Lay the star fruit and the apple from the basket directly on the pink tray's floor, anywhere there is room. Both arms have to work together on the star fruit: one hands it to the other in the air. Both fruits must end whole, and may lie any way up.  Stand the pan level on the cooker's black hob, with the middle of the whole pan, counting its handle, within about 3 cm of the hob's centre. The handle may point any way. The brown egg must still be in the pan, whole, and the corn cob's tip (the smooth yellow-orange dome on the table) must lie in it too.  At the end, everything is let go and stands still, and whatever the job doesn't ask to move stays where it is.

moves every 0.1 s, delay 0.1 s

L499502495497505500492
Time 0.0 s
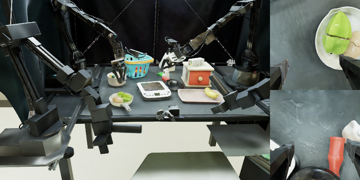C524 R538589529444569546569508572062 L480592480523595478487480403061

L498503490494509501492
L498505487491512502484
L498505486490513502484
L498505486490512502488
L498505487491511502500
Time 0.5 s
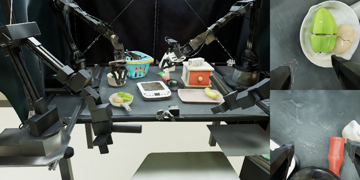C524 R538589529444569546569508572062 L478594475516592464469470409040

L499503492494506502500
L501501497497502501500
L502499500
L502499501
L503499501
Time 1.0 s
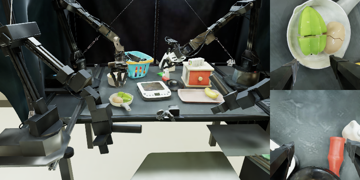C524 R538589529444569546569508572062 L477595472511590458463464414037

L503499501
L502499501
L502499501
hold
hold
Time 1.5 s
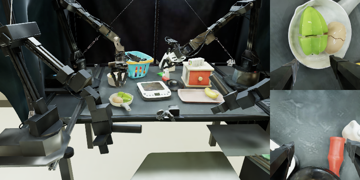C524 R538589529444569546569508572062 L477595472511590458463464414037

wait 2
L503506496507501498500
L504514492514502496500
L502517488511503496500
L502517489505504497500
L503515495
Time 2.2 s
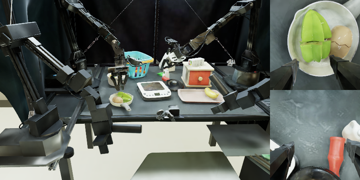C524 R538589529444569546569508572062 L479600470514594467461475412037

L501515496
L498510497
L496506498
L495504500
L495504500
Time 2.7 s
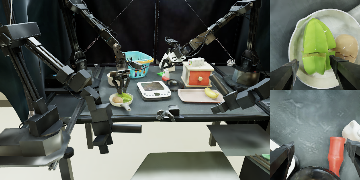C524 R538589529444569546569508572062 L481603468515593468461476411037

L494503500
L494503500
L496502500
L498501500
hold
hold
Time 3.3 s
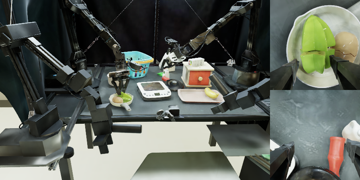C524 R538589529444569546569508572062 L479604468514594468460476412037

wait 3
L500500500500499500492
L500500500500499500492
L500500500500500500484
L500499500500500500484
L500499500500500500484
L501500500500500500492
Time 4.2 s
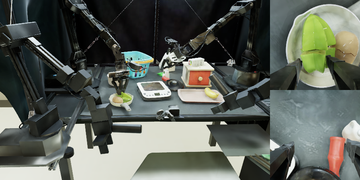C524 R538589529444569546569508572062 L479604468514594468461476411029

L501499500500500500492
R502491490495501501500 L501489500501501498492
R503482479490503502500 L501479501503502497490
R504466461483504505500 L505463500509508491490
R503453449477505508500 L510451501515513485490
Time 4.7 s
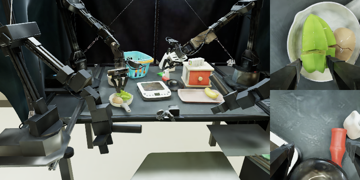C524 R541588524446573542571513569062 L479600469515594471459479411029

R503450439474506509500 L527452506520518479490
R504452434473507509500 L543458513523520476490
R505455433473506508500 L559467518524519476490
R505456433473506508500 L567472520524518475490
R504462444477505508500 L570476521524519476490
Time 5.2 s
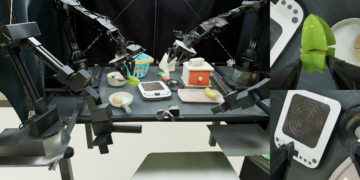C524 R544572498443580519576542550062 L493583474539592493437522426029

R503467454482503507500 L572475521524519476490
R500477474490502505500 L572475521523518476490
R497483489495500504500 L570476521523518477490
R496487496498500503500 L559478517519515481490
R496488498499500503500 L548482514515512484490
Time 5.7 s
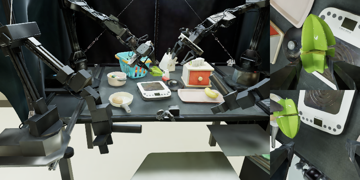C524 R546566484440580507576554537062 L522574483569572507435565461029

R495487499499499503500 L529488508508507490490
R496487498499499503500 L515493504503503495490
R497490499 L507495502
R498494500 L505495502
R499497501 L505495502
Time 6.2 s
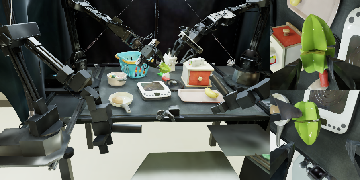C524 R546563484438578506575556536062 L530572485576564508439575474029

L505495502
L504496501
L503498501
hold
hold
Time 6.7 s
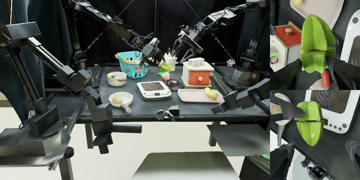C524 R545563484438578506574556536062 L532570486577563508440576473029

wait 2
R491507495499500502492
R482513491498500503492
R477521493499501502488
R478525496500500501491
R482523499500500500495
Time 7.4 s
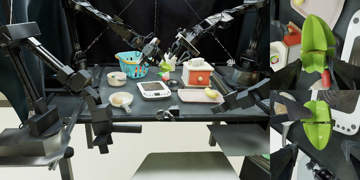C524 R540566481435576504572559536050 L532570486577563508441576473029

R486519501
R492513502
R496509501
R498505501
R499505501
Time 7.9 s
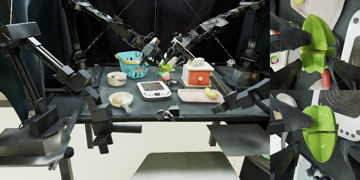C524 R536571481435576504572560536047 L532570486577563508441576473029

R499505501
R499505501
R499504501
R499503501
hold
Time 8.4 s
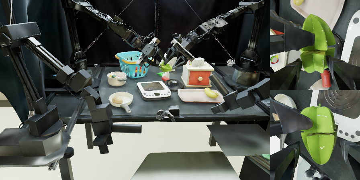C524 R536572481435576504572559535047 L532570486577563508441576473029

hold
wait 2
R500499500500500500492
R500499500500500500492
R500501499500500499484
R500501499500500499484
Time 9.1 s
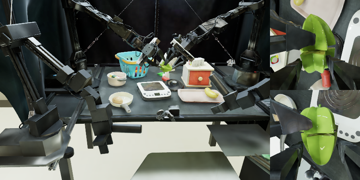C524 R536572481435576504572559535037 L532570486577563508441576473029

R501501500500500500484
R500499500501500500484
R501499500501500500484
R500499500500500500484
R500499499500500500492
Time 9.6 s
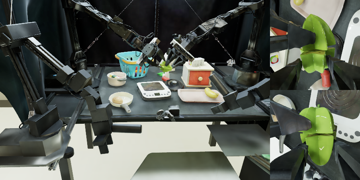C524 R536572482436577505573559535027 L532570486577563508441576473029

R500499499500500501492
R500499499500500500492
hold
hold
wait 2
L500500499500500500534
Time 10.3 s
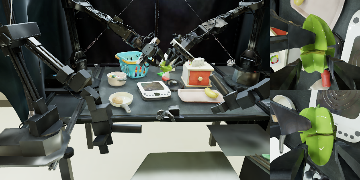C524 R536572482436577505573559535027 L532570486577563508441576473029

L499500500500500500534
L488492498500500500523
L478483497500500500505
L458483489502506504500
L443489481505511509500
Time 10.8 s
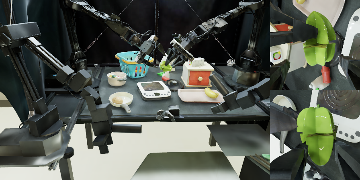C524 R535572482436576505573559535027 L528566485577563508441576473061

R512502496500500499490 L434504473507518514500
R524504494500501497490 L431516469508522517500
R544507488499502494490 L431523468509523519500
R557509484499502491490 L430525468510523520500
R565516481499502490490 L430525468510524520500
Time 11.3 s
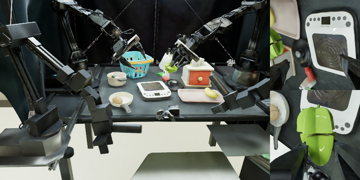C524 R544573479439579506576556533026 L500567473563577495423563502061

R567523482499503489490 L430524468510524520500
R563531484500503489490 L430524469511525520500
R559536486500503489490 L430524469511525520500
R547536491501503491490 L431524470511525519500
R537532494501502492490 L432523469511525519500
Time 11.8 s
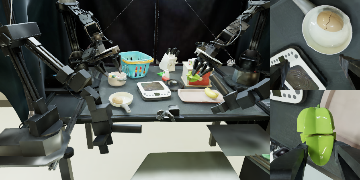C524 R569582472451587507585545528026 L470576458535593488416537541061

R523521499501501495490 L438529471512527520500
R512513501501500497490 L442536473512528521500
R507509503 L461540483510523518500
R506508503 L478540492508518514500
R506508503 L491526497504509508500
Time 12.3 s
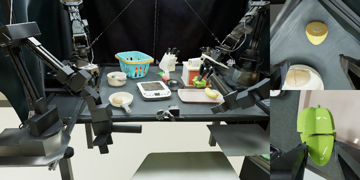C524 R575587470455589507587542527026 L446590447505600496434506575061

R506507503 L496514501502503504500
R505505502 L498507504
R503503501 L498505505
R501502500 L499505505
L498505505
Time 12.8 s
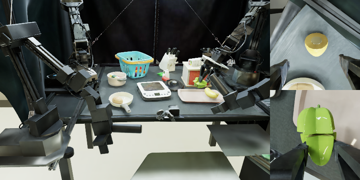C524 R577588471456589508587541527026 L445594445500600497437502578061

L499504505
L499503503
L500501502
hold
hold
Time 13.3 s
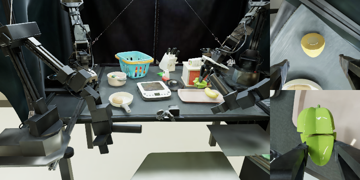C524 R577589471456589508587540527026 L445595446499600499437501578061

hold
R502513499 L502513502500502500495
R503526497 L504527504500504500495
R503530498 L504534503
R502527500 L503535502
R501522501 L501528500
R500519501 L500522500
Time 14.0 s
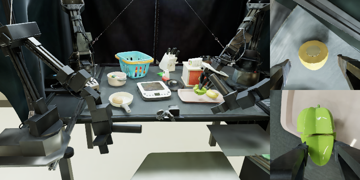C524 R578598470456589508588541526026 L446606447499600499440500580057

R500512501 L500512500
R501506501 L500506501
R501502501 L500502501
R501501502
hold
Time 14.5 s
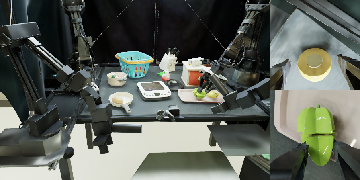C524 R578602470456589508587541527026 L446611447499600499440501580057

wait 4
R500499500500500500521 L500500500500500500492
R500499500500500500521 L500500500500500500492
R500499500500501500514 L500500500500500500484
L500500500500500500484
L500500500500500500484
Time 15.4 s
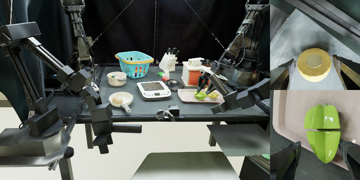C524 R578602470456589508587540527046 L446611447499600499440501580041

L500500500500500500484
L500500500500500500484
L500500500500500500492
R499499499 L500500500500500500492
R504489498 L500488500500498500492
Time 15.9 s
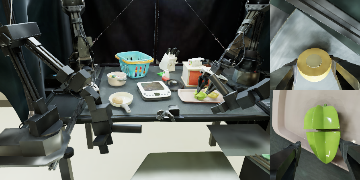C524 R578602471456590509588540527046 L446611447499600499440501580035

R510479497 L500476500500496500490
R515470496 L508457502500489499490
R518467496 L516445503499482499490
R530464499 L538458516498478499490
R540463503 L556475527498476499490
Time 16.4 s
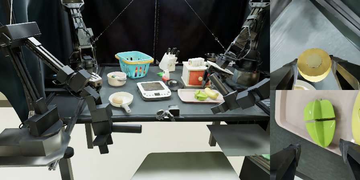C524 R584593470456590509588540526046 L449598451499600500430499571035

R550463506 L567488533499476499490
R555465509 L568493533499477499490
R555466510 L557495527499482499490
R554467511 L546496521499486499490
R544474510 L527496510499493499490
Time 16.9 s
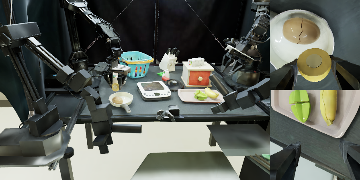C524 R606575473455589508587542526046 L475594465499600500410500543035

R535479507 L513496502499497499490
R518487502 L506496497
R507494500 L504497496
R500498498 L503496495
R499499499 L503496496
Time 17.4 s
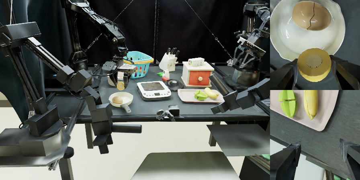C524 R617569475456589508587541527046 L479594467499600499408500539035

R499499498 L502497497
R499499498 L502498498
R499499498
hold
hold
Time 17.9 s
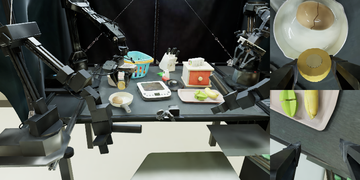C524 R617568475456589508587541527046 L480593467500600499408501539035

hold
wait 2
L500514499
L502528498
L501535499
L499535500
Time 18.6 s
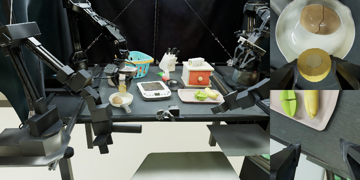C524 R617568475456589509587541527046 L482598465501600498408501539035

L497529502
L496525503
L496515503
L496508503
L495504503
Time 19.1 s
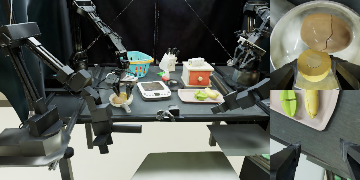C524 R617568475456589509587541527046 L482608465501600498408502539035

L496503503
L496502502
L498501502
hold
hold
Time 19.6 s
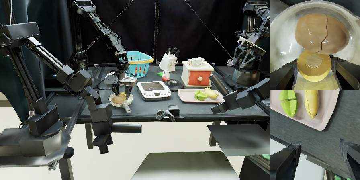C524 R617568475456589509587541527046 L481609466500600499408501539035

hold
L500499500500500500514
L500499500500500500514
L500485500500498500510
L500472500500496500500
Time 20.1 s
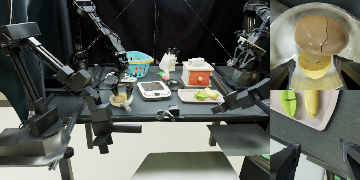C524 R617568475456589509587541527046 L481609466500600499408500539047

L504459491499483499500
L506453483499471499500
L509467461499465499500
L511483443499463499500
L510495442499469499500
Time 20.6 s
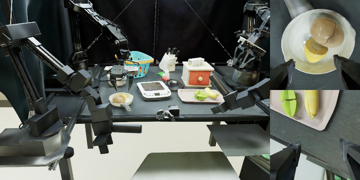C524 R617568475456589509587541527046 L482595459499600500400499501047

L509498449499476499500
L508497470499487499500
L505497485499495499500
L504496493
L504495495
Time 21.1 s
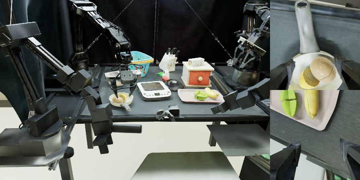C524 R617568475456589509587541527046 L483596444499600500403499474047

L504496496
L504496496
L503497497
L502498498
hold
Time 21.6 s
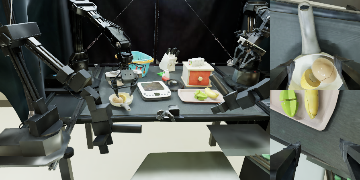C524 R617568475456589509587541527046 L484595444500600499404500473047

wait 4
L501512503500498500500
L502523506500497500500
L500531507
L500532507
L499528507
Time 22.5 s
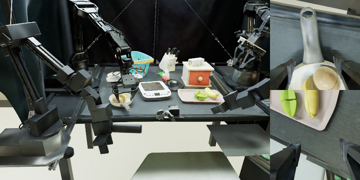C524 R617568475456589509587541527046 L485601443501600498404501472047

L498522506
L498514506
L498508506
L498505506
L498503506
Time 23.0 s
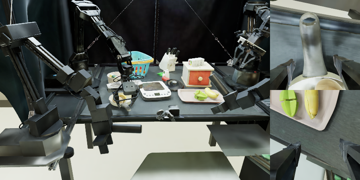C524 R617568475456589509587541527046 L485607443501600498404501472047

L498503506
L498503506
L499502504
L500501502
hold
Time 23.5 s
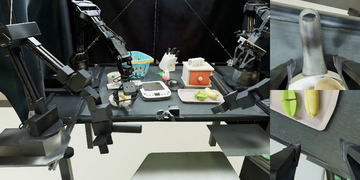C524 R617568475456589509587541527046 L485608444500600499404500471047

hold
hold
L500500500500499500460
L500500500500500500460
L500500500500500500467
L500500500500500500485
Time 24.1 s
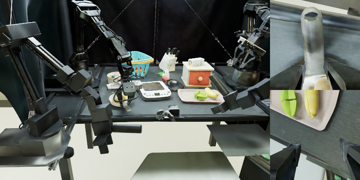C524 R617568475456589509587541527046 L484608445500600499404500471016

L500500500500500500485
L500500500500500500485
L500492500
L500484500
L502468501
L505454499
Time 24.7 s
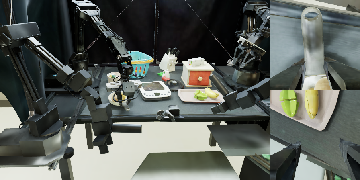C524 R617568475456589509587541527046 L483606446499600501404499471016

L520458512
L531469526
L542482539
L546489543
L546492544
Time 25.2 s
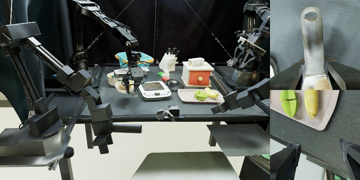C524 R617568475456589509587541527046 L493595457499600500404499471016

L546495544
L546497544
L546497545
L542498540
L537499535
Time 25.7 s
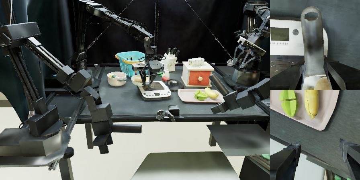C524 R617568475456589509587541527046 L513595477499600499404499470016

L526503523
L518506513
L511508503
L508510499
L506505499
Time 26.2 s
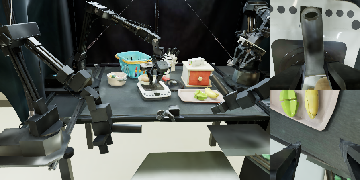C524 R617568475456589509587541527046 L521599486499600499405499470016

L504502499
L502499500
L502498499
L501498499
L501498499
L501498499
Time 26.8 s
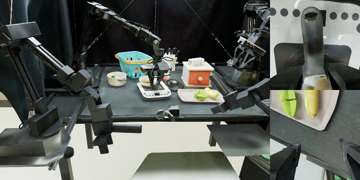C524 R617568475456589509587541527046 L522600486500600499405500470016

L501498499
L501498499
L501498499
L502498499
L501498499
L502498499
hold
L501498499500500500540
L500499499500500500540
L500499500500500500538
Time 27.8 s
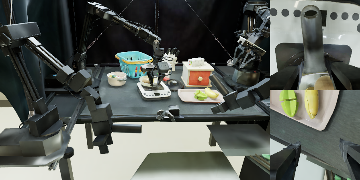C524 R617568475456589509587541527046 L522600486500600499404500471034

L500500500500500500518
L500487500500500500505
L500475501
L494465518499498499500
L489462533498497498500
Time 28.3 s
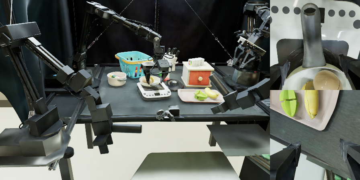C524 R617568475456589509587541527046 L521595486500600499404499471061

L483465551497495498500
L478471561496494499500
L475474563496494500500
L475475562496494500500
L474478561496495500500
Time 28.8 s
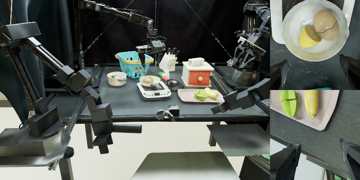C524 R617568475456589509587541527046 L516579509504600495406502466061

L474480561496494500500
L473489563496494500500
L473496564496494501500
L474503564495494500500
L475506564495494500500
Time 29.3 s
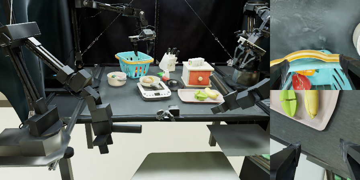C524 R617568475456589509587541527046 L506572537507599490408502460061

L476509563495494500500
L477510561495494500500
L482509550496495500500
L486508540497496500500
L493506521497498500500
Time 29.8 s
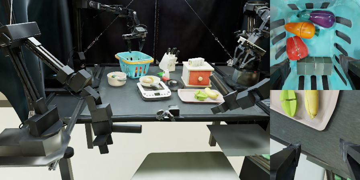C524 R617568475456589509587541527046 L496574564509599486412502453061

L497505508
L499504501
L500504500
L500504500
L499504500
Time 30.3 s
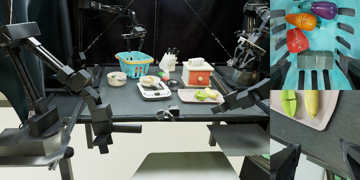C524 R617568475456589509587541527046 L495574568510598485412502453061

L499503500
L499502500
hold
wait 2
L504511507505500496500
L507522514509499492500
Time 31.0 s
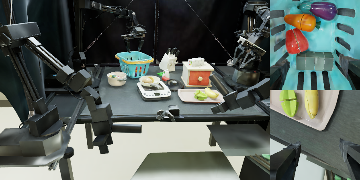C524 R617568475456589509587541527046 L495575568510598485412502453061

L509535519512498489500
L509541521514498486500
L507544514510499490500
L503546507505499496500
L500540501
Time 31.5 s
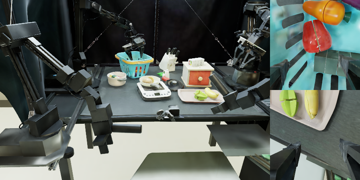C524 R617568475456589509587541527046 L499591576525597501415523453061

L499532499
L498525497
L497522497
L496520496
L495519496
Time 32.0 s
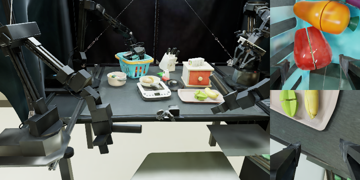C524 R617568475456589509587541527046 L500603576526597502415523453061

L496513497
L497507498
L497504497
L497503497
L497503498
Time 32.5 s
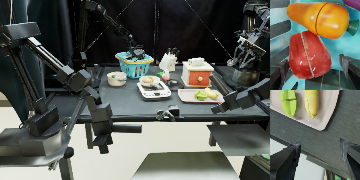C524 R617568475456589509587541527046 L499606576526597502415523453061

L497503497
L498502498
hold
hold
hold
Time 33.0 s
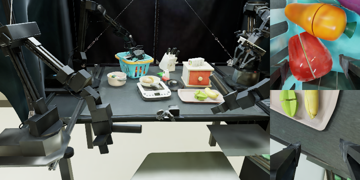C524 R617568475456589509587541527046 L499607575525597501415523453061

L500500500500500500492
L500500500500500500492
L500500500500500500484
L500500500500500500484
L500500500500500500484
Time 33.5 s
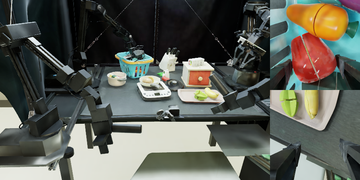C524 R617568475456589509587541527046 L498607575525597501415523453051

L500500500500500500484
L500500500500500500492
L500500500500500500492
L500490500500500500492
L500480500
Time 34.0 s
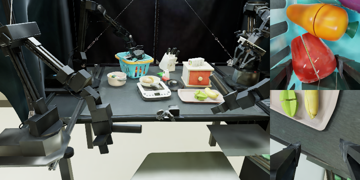C524 R617568475456589509587541527046 L498607575525597501415523453049

L501462501
L503446503
L504432503
L504424503
L510425493
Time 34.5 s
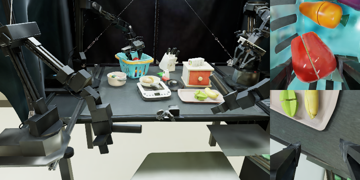C524 R617568475456589509587541527046 L497590575524597500414521453049

L516428484502499498490
L530451463502498498490
L540472448502498498490
L546487440502499498490
L546492440502499498490
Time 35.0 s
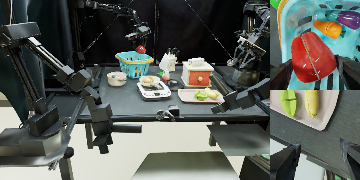C524 R617568475456589509587541527046 L506571561524597501417521448049

L546495442502498498490
L547498442501498498490
L549503443501498498490
L550505444501498499490
L551508445501498498490
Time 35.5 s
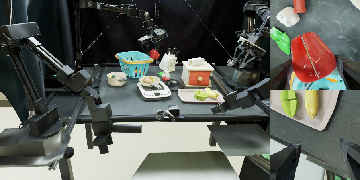C524 R617568475456589509587541527046 L525572535524597502420521444049

L551510445501498498490
L551512445502498498490
L552511446501497498490
L552512446501497498490
L552512446501497498490
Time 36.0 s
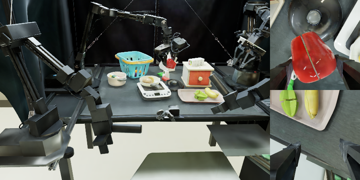C524 R617568475456589509587541527046 L546580512522597504423520439049

L550512446501498497490
L549511447501498497490
L537514460500498497490
L525517472
L515508487500499497490
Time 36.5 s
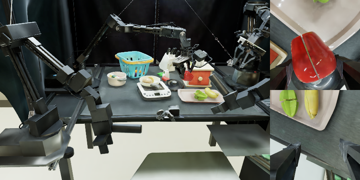C524 R617568475456589509587541527046 L564590491521598505425520437049

L510496495500500497490
L507490497500500496490
L505489498500500496490
L505488498500500496490
L504488498500500497490
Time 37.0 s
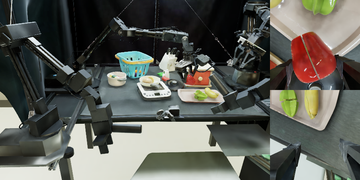C524 R617568475456589509587541527046 L566594489522597505426520436049

L503490498
L502490498
L502492498
L502493498
L502493498
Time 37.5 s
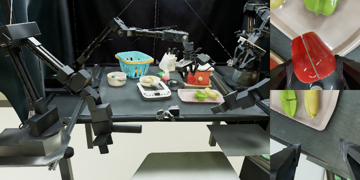C524 R617568475456589509587541527046 L567593489523597506426521436049

L501496499
L500497500
hold
hold
hold
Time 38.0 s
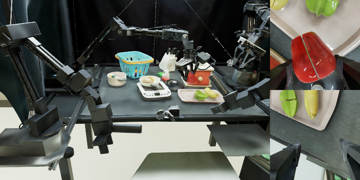C524 R617568475456589509587541527046 L567591489524597505426522436049

hold
L502511501500490500490
L504521504500480500490
L504531503501483501490
L503539502501490502490
L502535501501496502490
L500530501
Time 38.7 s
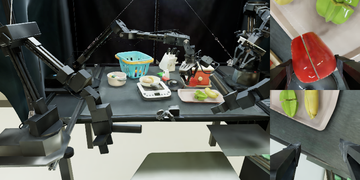C524 R617568475456589509587541527046 L569597489524597510441523422049

L498528501
L496529501501500503490
L496523501
L495519501501500503490
L495516502501500503490
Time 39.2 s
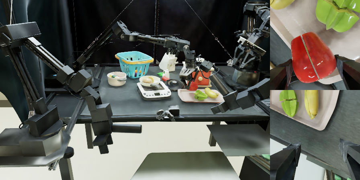C524 R617568475456589509587541527046 L570602489525596510442523422049

L496515502501500503490
L496514502501500503490
L496513502
L497511502
L498507501
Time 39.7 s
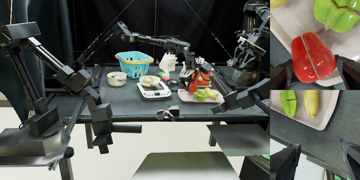C524 R617568475456589509587541527046 L569605490524597511442523422049

L498504501
L499502501
hold
hold
L500500499499500500514
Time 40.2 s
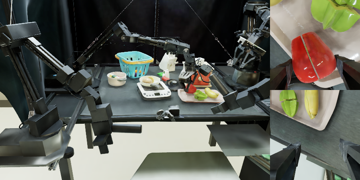C524 R617568475456589509587541527046 L568606490522597511441522422049

L500500500499500500514
L498489499500500500509
L495479498
L494467497
L495456495
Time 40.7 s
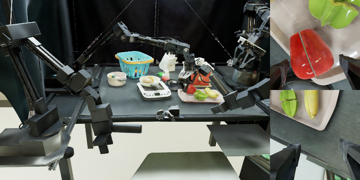C524 R617568475456589509587541527046 L567605490520597511441521422061

L498446495
L501438496499501497500
L502441497499501497500
L502447497499501497500
L503462498499501497500
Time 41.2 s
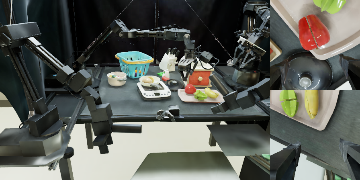C524 R617568475456589509587541527046 L565588489519597512441521422061

L502477497499501497500
L502487498
L502489499
L502489498
L502488499
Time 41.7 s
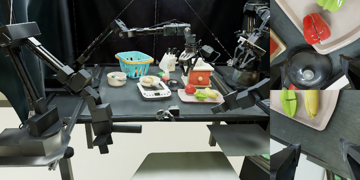C524 R617568475456589509587541527046 L566583489520597511441521422061

L501491498
L501492498
L501494499
L501496499
hold
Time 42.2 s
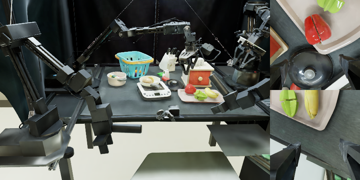C524 R617568475456589509587541527046 L566581489522597511441522422061

hold
hold
hold
hold
hold
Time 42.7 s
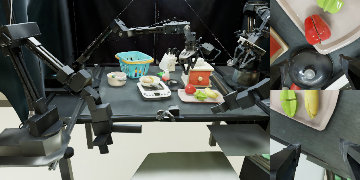C524 R617568475456589509587541527046 L566581488522597511441522422061

hold
hold
hold
hold
hold
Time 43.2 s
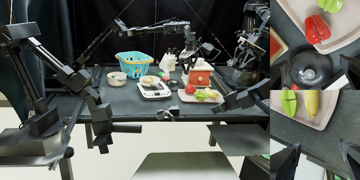C524 R617568475456589509587541527046 L566581488522597511441522422061

hold
hold
hold
hold
hold
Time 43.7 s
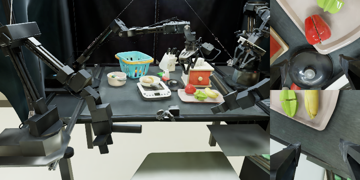C524 R617568475456589509587541527046 L566581488522597511441522422061

done
